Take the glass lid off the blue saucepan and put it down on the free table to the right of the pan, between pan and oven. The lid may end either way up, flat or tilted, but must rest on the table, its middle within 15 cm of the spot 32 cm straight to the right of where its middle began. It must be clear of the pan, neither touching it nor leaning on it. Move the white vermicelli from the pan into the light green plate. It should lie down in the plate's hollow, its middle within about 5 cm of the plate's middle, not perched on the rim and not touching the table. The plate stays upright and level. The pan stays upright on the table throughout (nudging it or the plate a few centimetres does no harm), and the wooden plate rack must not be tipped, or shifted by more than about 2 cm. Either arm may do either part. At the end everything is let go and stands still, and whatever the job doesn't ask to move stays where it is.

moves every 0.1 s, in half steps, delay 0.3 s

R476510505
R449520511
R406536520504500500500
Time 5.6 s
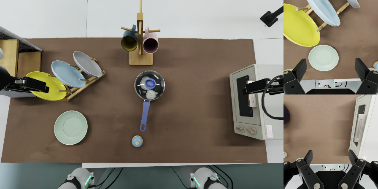C583 R598601265501599490600499501087e602547155 L407602265501600493600499498088e399549151

R372550529
R348560532506502501500
R339566532505502502500
R341566533505502502500
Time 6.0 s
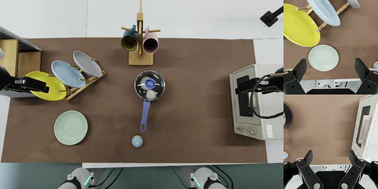C583 R588604267502600491600499502087e601548157 L407602265501600493600499498088e399549151

R343566534505504504500
R344564536507504505500
R343560538507504505500
R342558542507502503500
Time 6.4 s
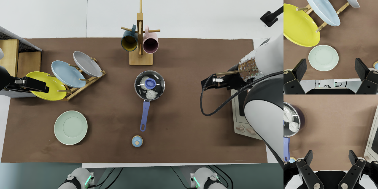C583 R564615271502600493600498502087e596550162 L407602265501600493600499498088e399549151

R341558544505502502500
R346566546506502501500
R352576548507502499500
R372584548507502499500
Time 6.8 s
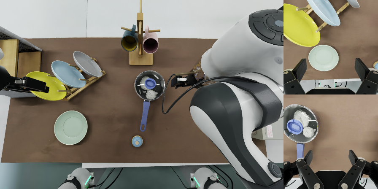C583 R539625275500600495600500502087e590554170 L407602265501600493600499498088e399549151

R386588546507502499500
R414578541507502499500
R435568535507502499500
R462538527505502498500
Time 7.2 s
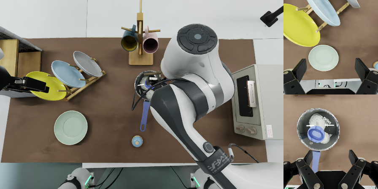C583 R518638279499600497600501502087e583560179 L407602265501600493600499498088e399549151

R480514520
R491496516
R496488514
R498490510
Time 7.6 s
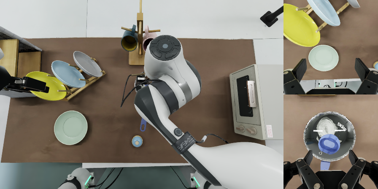C583 R511647281500600497600501502087e578566184 L407602265501600493600499498088e399549151

R498494505
hold
hold
R504504502
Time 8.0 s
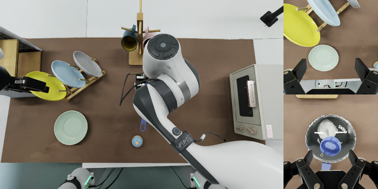C583 R510646283500600499600500501087e578566185 L407602265501600493600499498088e399549151

R504504502
hold
hold
hold
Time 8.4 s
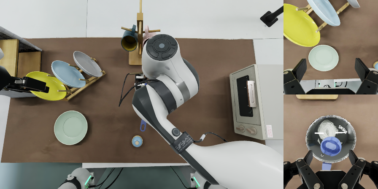C583 R510646283500600500600500501087e578566185 L407602265501600493600499498088e399549151

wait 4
R501522498
R501542498
R501552498
R500554500
R501538498
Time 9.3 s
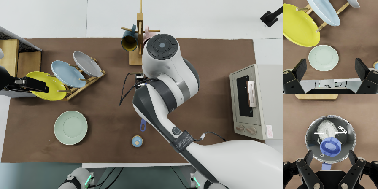C583 R510647283500600499600500501087e578567186 L407602265501600493600499498088e399549151

R501522498
R503508497
R503502497
R503502497
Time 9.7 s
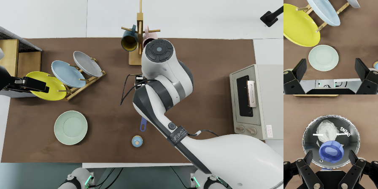C583 R510654284500600498600500501087e577569187 L407602265501600493600499498088e399549151

R503502497
R504502495
R505500493
R507496494
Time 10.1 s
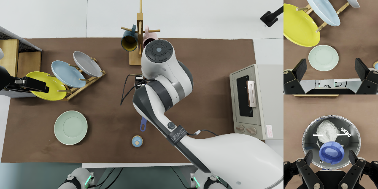C583 R509654284500600499600500501087e577569188 L407602265501600493600499498088e399549151

R507494494
R506494496
R504496500
R502500501
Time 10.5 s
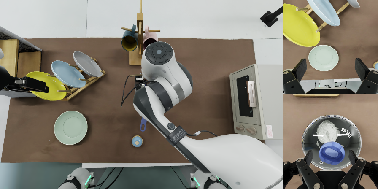C583 R510655283500600499600500501087e577568187 L407602265501600493600499498088e399549151

hold
R497504501
R497504501500500500460
R497502503500500500460
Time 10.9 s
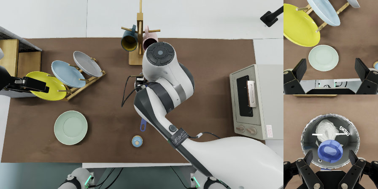C583 R510654283500600500600500501087e578567186 L407602265501600493600499498088e399549151

R497502503500500500460
R497502503500500500460
R497502501500500500460
R497502501500500500460
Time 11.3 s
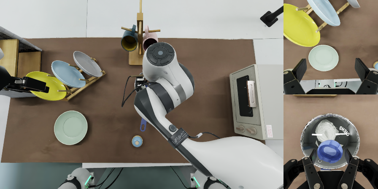C583 R510654283500600500600500501060e578567186 L407602265501600493600499498088e399549151

R497502501500500500460
hold
hold
hold
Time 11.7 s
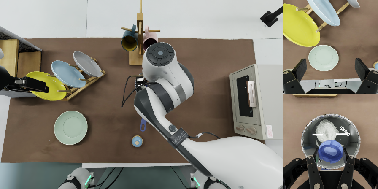C583 R510654283500600500600500501060e578567186 L407602265501600493600499498088e399549151

hold
R499476502
R501452503
R541428505
R581404509
R635414511
R672434510
R694460502496496505490
R698478493495496507490
R690486490496496509490
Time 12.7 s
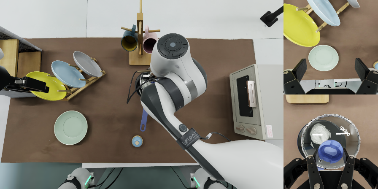C583 R521647287502600502600498500060e581564184 L407602265501600493600499498088e399549151

R679486491498496510490
R672494492500496511490
R666500495500496511490
R642536495500498511490
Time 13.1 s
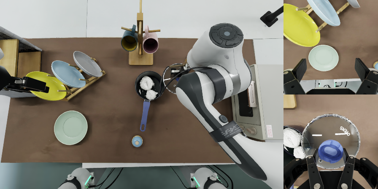C583 R553646291505600500600495500060e590559180 L407602265501600493600499498088e399549151

R619568493501498512490
R571594492501496512490
R534608491501496512490
R503598493500496511490
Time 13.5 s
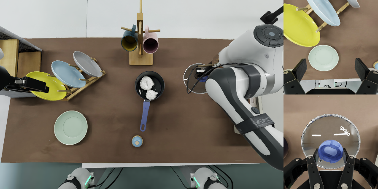C583 R580651292505600499600495500060e597557178 L407602265501600493600499498088e399549151

R488582497500496511490
R486554502501498512490
R487530505502498510490
R487504505502498510490
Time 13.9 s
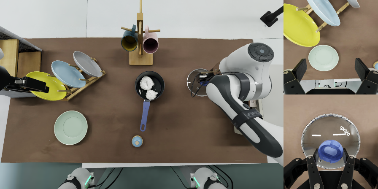C583 R589669291504600499600496500060e599558181 L407602265501600493600499498088e399549151

R486498502502498510490
R486498502502498510490
R486498502502498510490
R486498502502498510490
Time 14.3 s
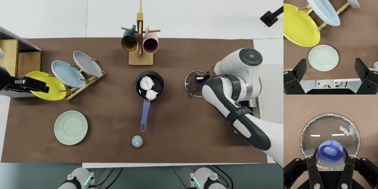C583 R589675291504600499600496500060e599560184 L407602265501600493600499498088e399549151

R486498502502498510490
R488496501500498509490
R494494499499500506490
R494494499
R492496499
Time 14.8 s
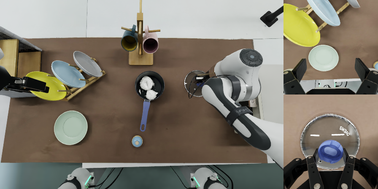C583 R588675291502600500600498501060e599560184 L407602265501600493600499498088e399549151

R492496499
R492498499
R495498498
R500498500
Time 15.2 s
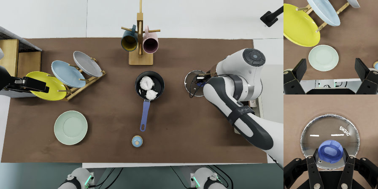C583 R588675291500600500600500501060e599560184 L407602265501600493600499498088e399549151

R504498500
R506498501
R506498501
R506498501
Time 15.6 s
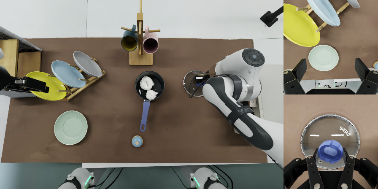C583 R586675291499600500600501501060e599560183 L407602265501600493600499498088e399549152

R506498501
R506498501
R506498501
R506498501
R506498501499500497528 L527512503500498500481
R506498501499500497528 L554522506497494501481
R504498500499500497528 L600542511496490500482
R503498499499500497523 L637560517496486500500
R500502496499498497509 L661572521496484500500
R501504494 L672576521494482499500
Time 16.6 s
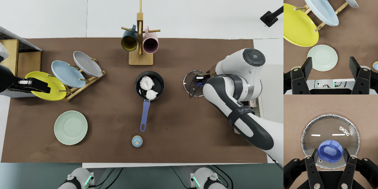C583 R587675292499600500600501501071e599560184 L410603265501600492600499498070e400550152

R500486496 L672576521494482499500
R500470496 L669572522495480498500
R501434498 L667568528495480498500
R501402498 L668566530493480497500
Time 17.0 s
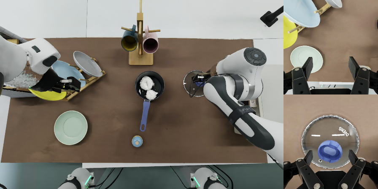C583 R587674292499600500600501501087e599560183 L433614267500599489600500505068e404552158

R501366494 L670566531493480497500
R503342488 L672566532493480497500
R508332471 L673570535495480498500
R513332455 L672572536495480498500
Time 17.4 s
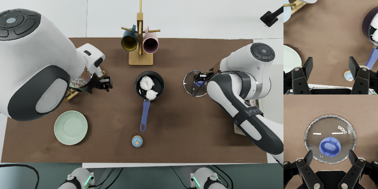C583 R587666292499600499600501501087e600558180 L458625268502599486599500513068e409556168

R519350447 L666580540495482498500
R523368442 L658588543494482499500
R522400451 L637594547496482500500
R518426460 L617596547497484501500
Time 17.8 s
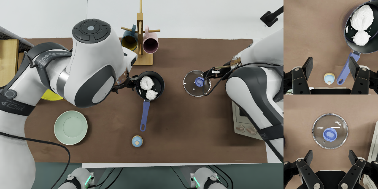C583 R588637286500600499600500501087e600552170 L487637271505598482597499523068e420568182

R512460477 L584584543498486504500
R508486491 L561568540498490504500
R507502499 L533536530500492504500
R505508502 L514512522503494503500
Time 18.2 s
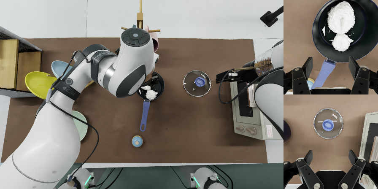C583 R590622279500600500600500500087e601549161 L506653275508597479596499530068e430582192

R505508502 L502496514505496504500
R505508502 L497488507504496506500
R503508503 L496488505504498506500
R501506503 L495490502501498507500
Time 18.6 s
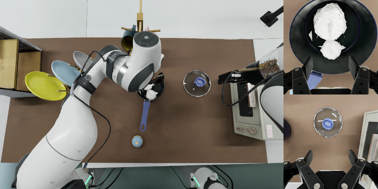C583 R590621279500600500600500501087e601548160 L511659278509597478595498531068e434592196

R498504504 L497496501502498505500
R498502504
R498500504 L501506503
R498500504 L499506502
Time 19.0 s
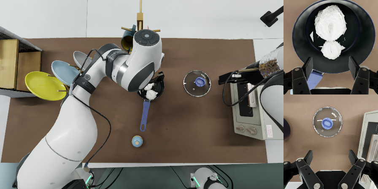C583 R591622279500600499600500501087e601548160 L510657279508597479595499532068e435592196

R498500504 L499504502
hold
hold
hold
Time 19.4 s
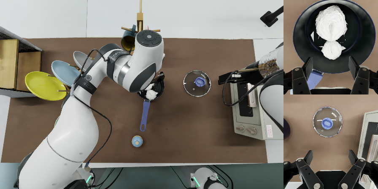C583 R591622279500600499600500502087e601549160 L510657279507598479595501533068e435593196

hold
hold
hold
L502528501495500498500
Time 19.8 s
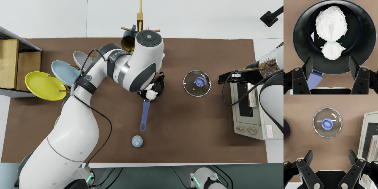C583 R591622279500600500600500502087e601549160 L510658279507598479594501533068e435594196

L502556501491500496500
L503586499489500495500
L506604501488500493500
L509602500489502491500
L510592493491502492500
L510566491493504490500
L509544489495504491500
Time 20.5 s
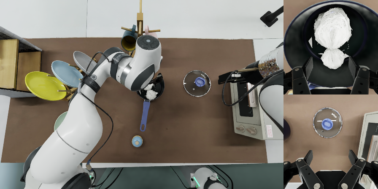C583 R591622279500600500600500502087e601549160 L509671280506597476594503534068e436598198

L507520488495504491500
L506504487495504491500
L505498489495504491500
L505496489495504491500
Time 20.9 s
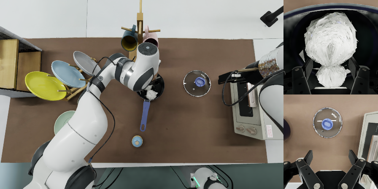C583 R591622279500600500600500502087e601549160 L510681280506597475594503535068e436602200

L505496489495504491500
L505496489495504491500
L502496490496504494500
L501496492498504495500
L499494493
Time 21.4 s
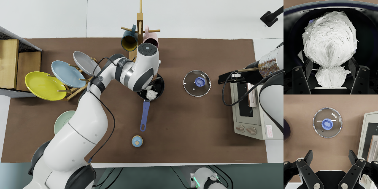C583 R591622279500600500600500502087e601549160 L510681280507596475594502534068e436602200

L499494493
L498494495
L497496497
hold
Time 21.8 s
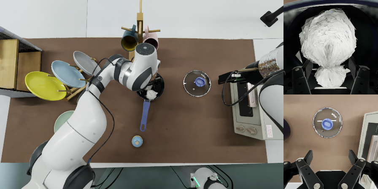C583 R591622279500600500600500502087e601549160 L511681279510596473595499532068e435601200

hold
L499502502
L498502504
L501502503
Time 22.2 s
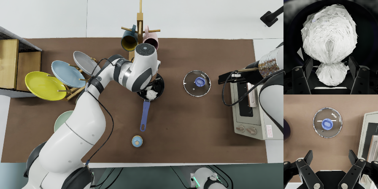C583 R591622279500600500600500502087e601549160 L511681278510596473595500532068e435600200

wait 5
L501502503500498500460
L501502503500498500460
L501502503500498500460
L501502503499500502460
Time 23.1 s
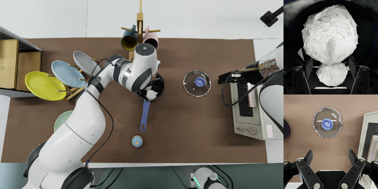C583 R591622279500600500600500502087e601549160 L510681278510596473595500532068e435599200

L497506503501500503461
L497506503501500503463
L497506503501500503464
L497504503501500503464
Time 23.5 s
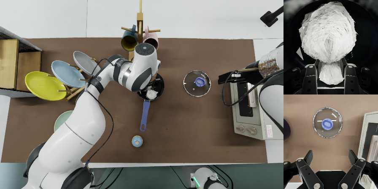C583 R591622279500600500600500502087e601549160 L511680278510596473595499532037e435599200

L497504503
L497504503
L497504503
L497504503
L497478503503500503490
L498454504505500504490
L498408505511500505490
L502364505513498506490
L502328505517498505490
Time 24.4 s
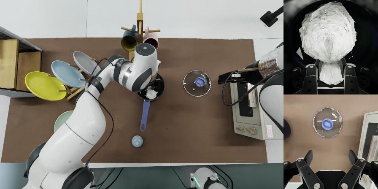C583 R591622279500600500600500501087e601549160 L511680278510596473595500532036e435599199

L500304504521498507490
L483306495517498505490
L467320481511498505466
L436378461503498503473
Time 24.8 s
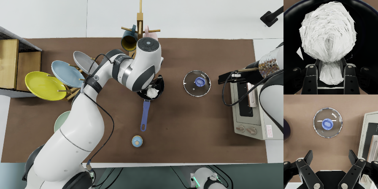C583 R591622279500600500600500501087e601549160 L511666280507597478595500531035e436597197

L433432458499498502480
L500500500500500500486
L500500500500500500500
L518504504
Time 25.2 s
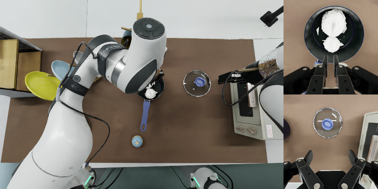C583 R591622279500600500600500501087e601549160 L507642280506599485595499532007e435589194

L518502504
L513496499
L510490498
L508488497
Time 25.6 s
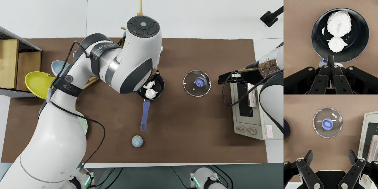C583 R591622279500600500600500501087e601548160 L505642279505599485595501533000e433585193

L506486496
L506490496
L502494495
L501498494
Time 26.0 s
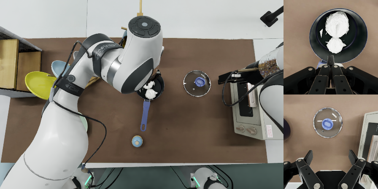C583 R591622279500600500600500501087e601548160 L506641280505599486595500532000e434587193

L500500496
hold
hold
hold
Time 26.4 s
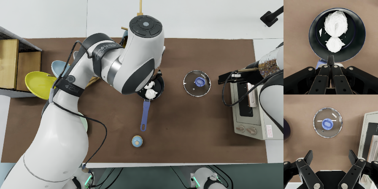C583 R591622279500600500600500501087e601548160 L506641279505599486595500532000e434586193

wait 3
L473504497498500499540
L450508495498500499540
L419510491496500498540
L397508485496500498540
L390506478495502496540
L392504472495504496529
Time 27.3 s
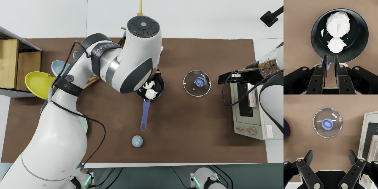C583 R591622279500600500600500501087e601548160 L503642280505599485594501533021e432585192

L413504468494504493517
L434504471497504492500
L465502476497502492500
L487500481499502493500
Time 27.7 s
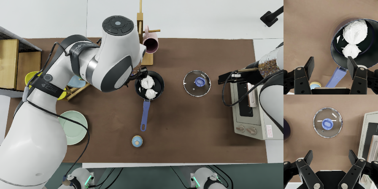C583 R591622279500600500600500501087e601548160 L487644280503599483594503533066e424576189

L502498486500502491500
L507496490500502491500
L508496492500502491500
L507494494500502491500
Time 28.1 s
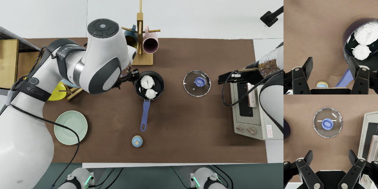C583 R591622279500600500600500501087e601548160 L480645278502598481594504533068e420571186

L502494496501502492500
L498494499
L496496498
hold
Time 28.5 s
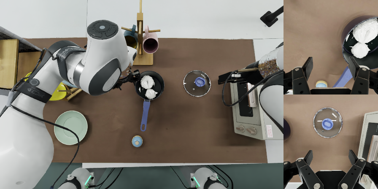C583 R591622279500600500600500501087e601548160 L482645277505598481594502533068e420570186

hold
hold
L501504503
L501502503
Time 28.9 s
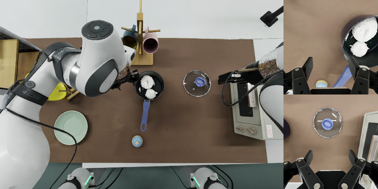C583 R591622279500600500600500501087e601548160 L481644277506598482595500533068e419569184

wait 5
L535504505500504500500
L566508505500506500500
L608516508497510501500
L635524511497510501500
L640546520497510503500
L632566528496508505500
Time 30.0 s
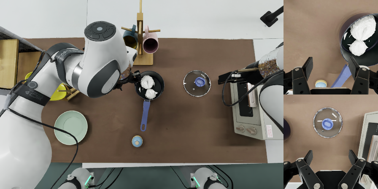C583 R591622279500600500600500501087e601548160 L486644276507598482595499530068e422572186

L597576532498504505500
L568578534499500506500e572646554
L534556532501496507500
L508528526501494507500
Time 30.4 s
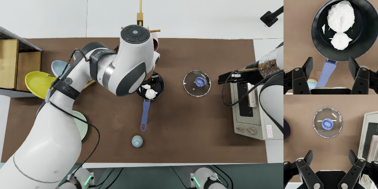C583 R591622279500600500600500501087e601548160 L505649275507598479598497522068e430582191

L496504518503494508500
L490494513503494508500
L490494509503494508500
L491498505502494510500
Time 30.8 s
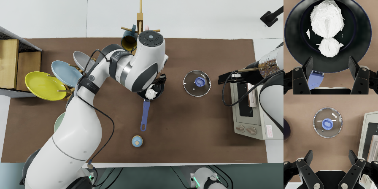C583 R591622279500600500600500501087e601548160 L512658279508597478598497520068e437596196

L496502505501494507500
L501504503
L503506503
L501506503
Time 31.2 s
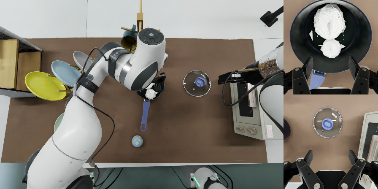C583 R591622279500600500600500501087e601548160 L511657279505598479598499521068e438597197

L500502500
hold
L498494499
L498494499
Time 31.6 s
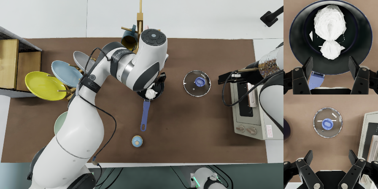C583 R591622279500600500600500501087e601548160 L511658280504598479597501523068e439599197

L496496498
hold
hold
hold
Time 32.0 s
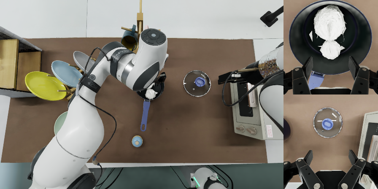C583 R591622279500600500600500501087e601548160 L511657280504598480597500523068e439599197

L497526497496500498500
L497550497492500499500
L499576497488500497500e498534514
L502592501487500494500
L505596502490500493500
L511592505492502492500
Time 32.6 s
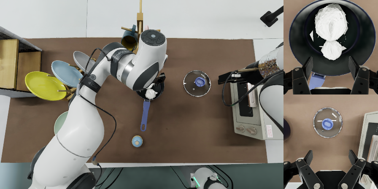C583 R591622279500600500600500501087e601548160 L510661279503597477597502523068e438601198

L511574505495502491500
L512560503497504492500
L510544502500504491500
L508532501500504491500e495494502
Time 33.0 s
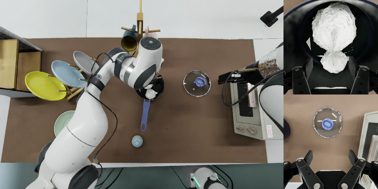C583 R591622279500600500600500501087e601548160 L509674279503596473597504524068e438605200

L506518501499504493500
L505508498499504493500
L504502500499504493500
L504502500499504493500
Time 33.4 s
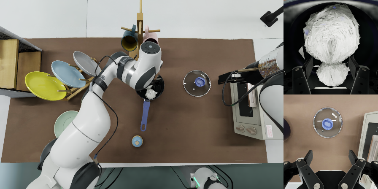C583 R591622279500600500600500501087e601548160 L510681279504596473597503524068e439608201

L504500500499504493500
L504500500499504493500
L502500501499504493500
hold
hold
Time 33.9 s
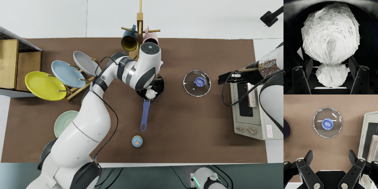C583 R591622279500600500600500501087e601548160 L511682279505596472597502524068e438608201

L497494497
L499494497
L501496498
hold
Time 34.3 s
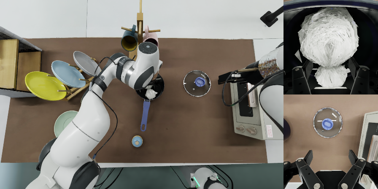C583 R591622279500600500600500501087e601548160 L511682280507596472597500523068e438607201

hold
hold
hold
hold
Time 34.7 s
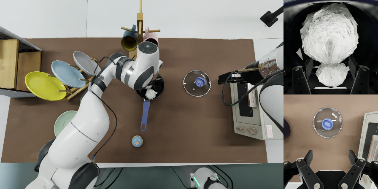C583 R591622279500600500600500501087e601548160 L511681279507596472597500522068e438606201

hold
L502504501500500500490
L502506501500500500490
L502506501500500500485
L502506501500500500494
L502506501500500500495
L502506501
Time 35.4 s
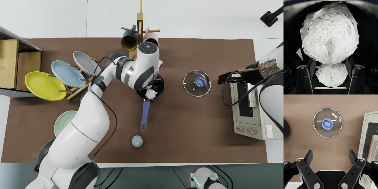C583 R591622279500600500600500501087e601548160 L511681279507596472597500522058e438606201

L502506501
L502504501
L501504503
hold
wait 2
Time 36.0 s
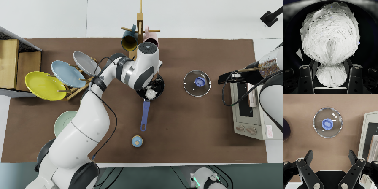C583 R591622279500600500600500501087e601548160 L510682279506596472597500522052e438606201

L503500503502500501460
L501498503502500501460
L501498503502500501460
L497502501501500503460
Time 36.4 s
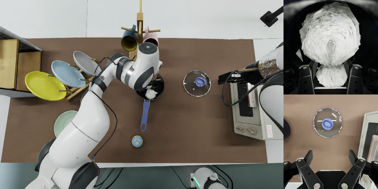C583 R591622279500600500600500501087e601548160 L510682279506596471597500522052e438606201

L497502501499500502460
L497502501499500502460
hold
hold
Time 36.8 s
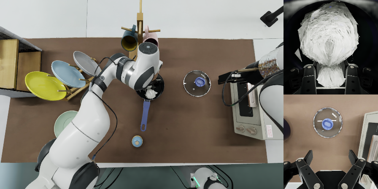C583 R591622279500600500600500501087e601548160 L511682279507596472597500522041e438606201

hold
hold
hold
hold
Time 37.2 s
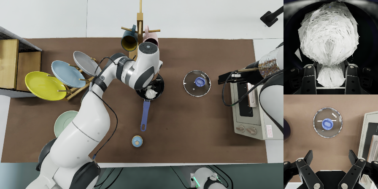C583 R591622279500600500600500501087e601548160 L511682279507596471597500522041e438607201

hold
hold
hold
L497492501504500502490
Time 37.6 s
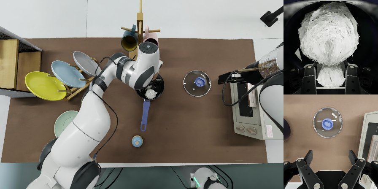C583 R591622279500600500600500501087e601548160 L511682279507596471597500522041e438608201

L497484501
L499470502505498502490
L497458501506498501490
L498442499508498501490
L498428499508498501490
L496414498510498502490
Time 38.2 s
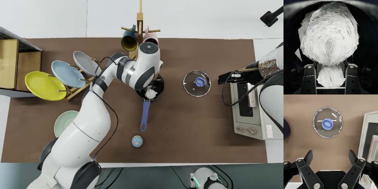C583 R591622279500600500600500501087e601548160 L511682279506596472598501522041e439608201

L493404497512496503490
L491394496511496505490
L489390491511496505490
L489386486510496507490
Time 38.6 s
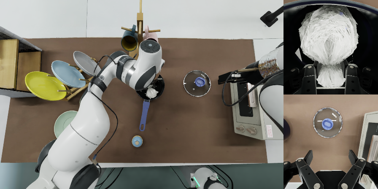C583 R591622279500600500600500501087e601548160 L512674281506597476598499521041e439604199

L489386484510496507490
L485380480508496506490
L480376476507496505490
L451394463503496503490
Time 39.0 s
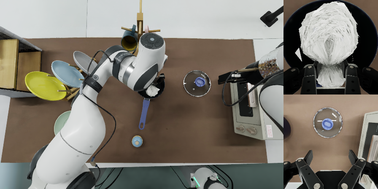C583 R591622279500600500600500501087e601548160 L512662282505598481598499521041e438599197

L422414448
L389448429497496503490
L364472412493496501490
L346490393492498499490
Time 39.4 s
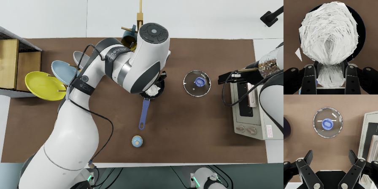C583 R591622279500600500600500501087e601548160 L510647280504599486598499521041e436591194

L342498378491500496490
L341502369491500496490
L343504365492500494490
L347504367493500495490
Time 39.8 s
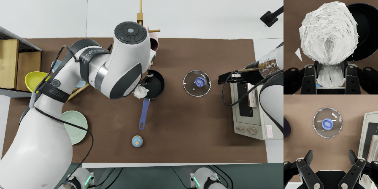C583 R591622279500600500600500501087e601548160 L493642276502599485597501523040e426574186

L349504370494500493490
L352504374495498491490
L356504375498498490490
L359504379498498490490
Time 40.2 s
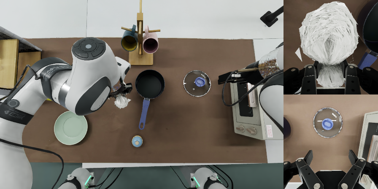C583 R591622279500600500600500501087e601548160 L467643262501598480597504522040e413558170

L361506380498500490490
L365506379498500490490
L368506383500498491490
L372506385500498489490
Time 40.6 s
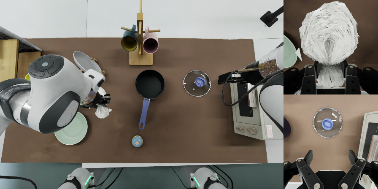C583 R591622279500600500600500501087e601548160 L444644249501597477597504522040e405551155

L372506385500498489490
L371510386501500492490
L369514386501500494490
L381532393
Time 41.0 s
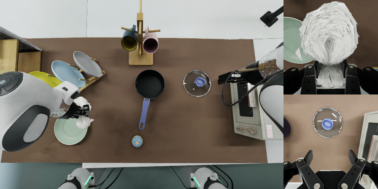C583 R591622279500600500600500501087e601548160 L425645239503597474597504523040e400548143

L395548401500502496490
L426560419
L449566436
L476548455
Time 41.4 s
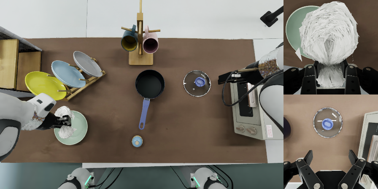C583 R591622279500600500600500501087e601548160 L403648225506596472597502524040e396547131

L493528466
L501510474
L501502478506502501490
L503500479504502500490
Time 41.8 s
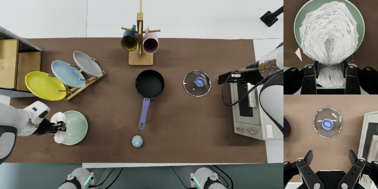C583 R591622279500600500600500501087e601548160 L396656220507595470597501524040e395547128

L503500479
L503500479
L503500484
L501498487
L500498496
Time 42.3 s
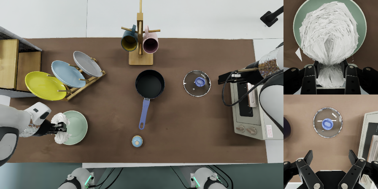C583 R591622279500600500600500501087e601548160 L396656219507595471597501524040e395547127

hold
L498500504
L498502505
L500502504
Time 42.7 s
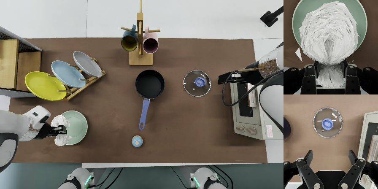C583 R591622279500600500600500501087e601548160 L397656217506596473597500523040e395548123

L500502504
L500502504
L500502504
L500502504
L500502504
L500530504
L499558506
L500590504
L500612500
L499612497
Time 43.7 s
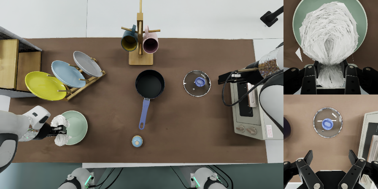C583 R591622279500600500600500501087e601548160 L397657218506596473597500523040e395548124

L502602496
L502576496
L503554497
L503530497
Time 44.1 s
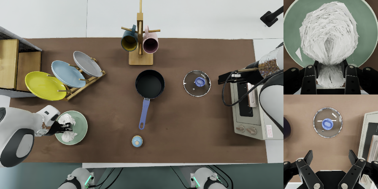C583 R591622279500600500600500501087e601548160 L396671218505596473597501523040e396547132

L505514498
L506506496
L506504496
L506504496
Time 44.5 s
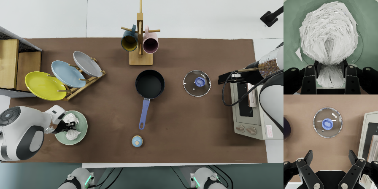C583 R591622279500600500600500501087e601548160 L396680218505596472597502522040e396547138

L506504496
L506504496
L506504496
L506504496
L504502495
L504502495
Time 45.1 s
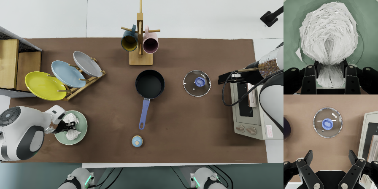C583 R591622279500600500600500501087e601548160 L396680218505596472597501522040e396547138

L504502495
L504502495
L504502495
L504502495500502500529
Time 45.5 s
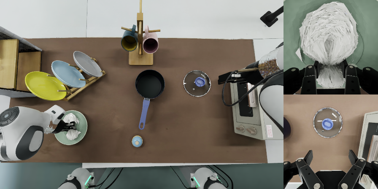C583 R591622279500600500600500501087e601548160 L396680219506596473597500523040e396547138

L504502495500502500529
L504502495500502500529
L503498499500500500520
L499492508502500501508
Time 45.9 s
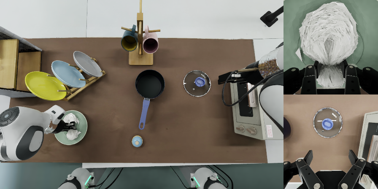C583 R591622279500600500600500501087e601548160 L396680218506596472597500523048e396547138

L495490511
L495490511
L496490509
L495490507
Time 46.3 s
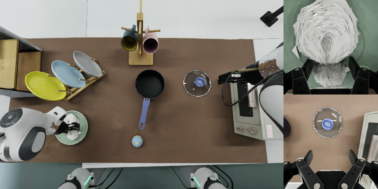C583 R591622279500600500600500501087e601548160 L397681217506596472597500522068e396547138

L497494503
L496496498
L495498496
L495498496
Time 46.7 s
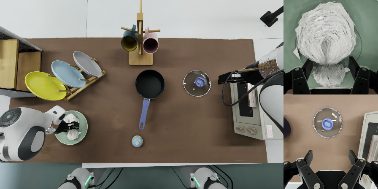C583 R591622279500600500600500501087e601548160 L397681218506596473597500523068e396547138

L495498496
L497498497
L497498497
hold
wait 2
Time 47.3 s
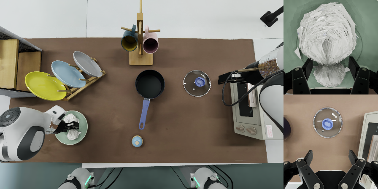C583 R591622279500600500600500501087e601548160 L397680218507596472597500523068e396547138

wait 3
L498488499
L498474499
L497448501
L497428501
L495404502504500502500
L493388501505500502500
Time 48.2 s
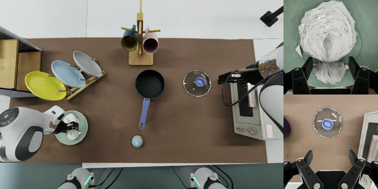C583 R591622279500600500600500501087e601548160 L397678218507596472597500523068e396547136

L488368501519500506500
L484354502531498509500
L480352500537498510500
L478356495539496511500
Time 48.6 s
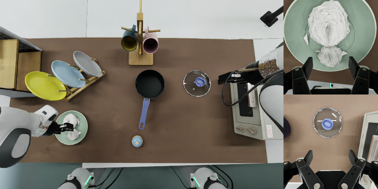C583 R591622279500600500600500501087e601548160 L396662218507596473598499522068e395548125

L479378493535496511500
L483400495531496509500
L491442496519496506500
L496476500509496504500
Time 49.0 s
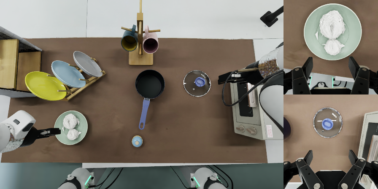C583 R591622279500600500600500501087e601548160 L393642219503599489598499521068e395551109

L499502502503496503500
L500514504
L500514504
L501514507
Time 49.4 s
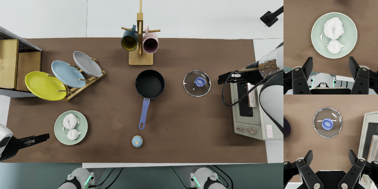C583 R591622279500600500600500501087e601548160 L391630218502600500598498521068e395555097

L501510507
L502508510
L500506509
L500504509
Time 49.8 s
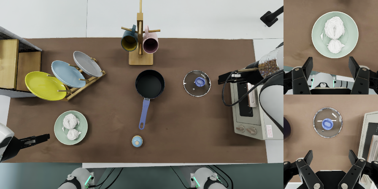C583 R591622279500600500600500501087e601548160 L391631217501600500598499522068e395556097

L501502507
L500502504
hold
hold
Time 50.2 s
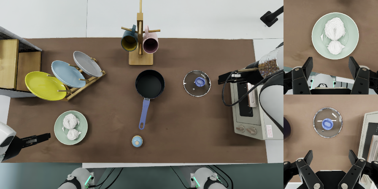C583 R591622279500600500600500501087e601548160 L391632218500600500597500523068e395555098

hold
L502496501
L502496501
L502496501
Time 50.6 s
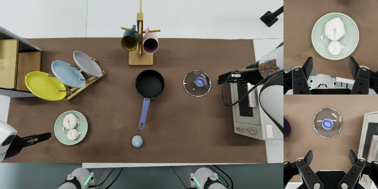C583 R591622279500600500600500501087e601548160 L391633218500600500597500523068e395555098

L502496501
hold
hold
hold
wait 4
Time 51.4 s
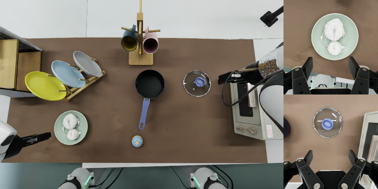C583 R591622279500600500600500501087e601548160 L392632219500600501597500523068e395555098

hold
hold
hold
hold
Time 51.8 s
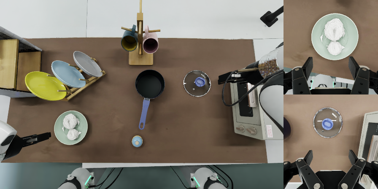C583 R591622279500600500600500501087e601548160 L392632219500600501597500523068e395555098

hold
hold
hold
hold
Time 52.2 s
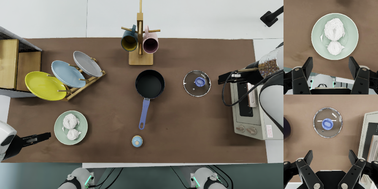C583 R591622279500600500600500501087e601548160 L391632219500600500597500523068e395555098

done
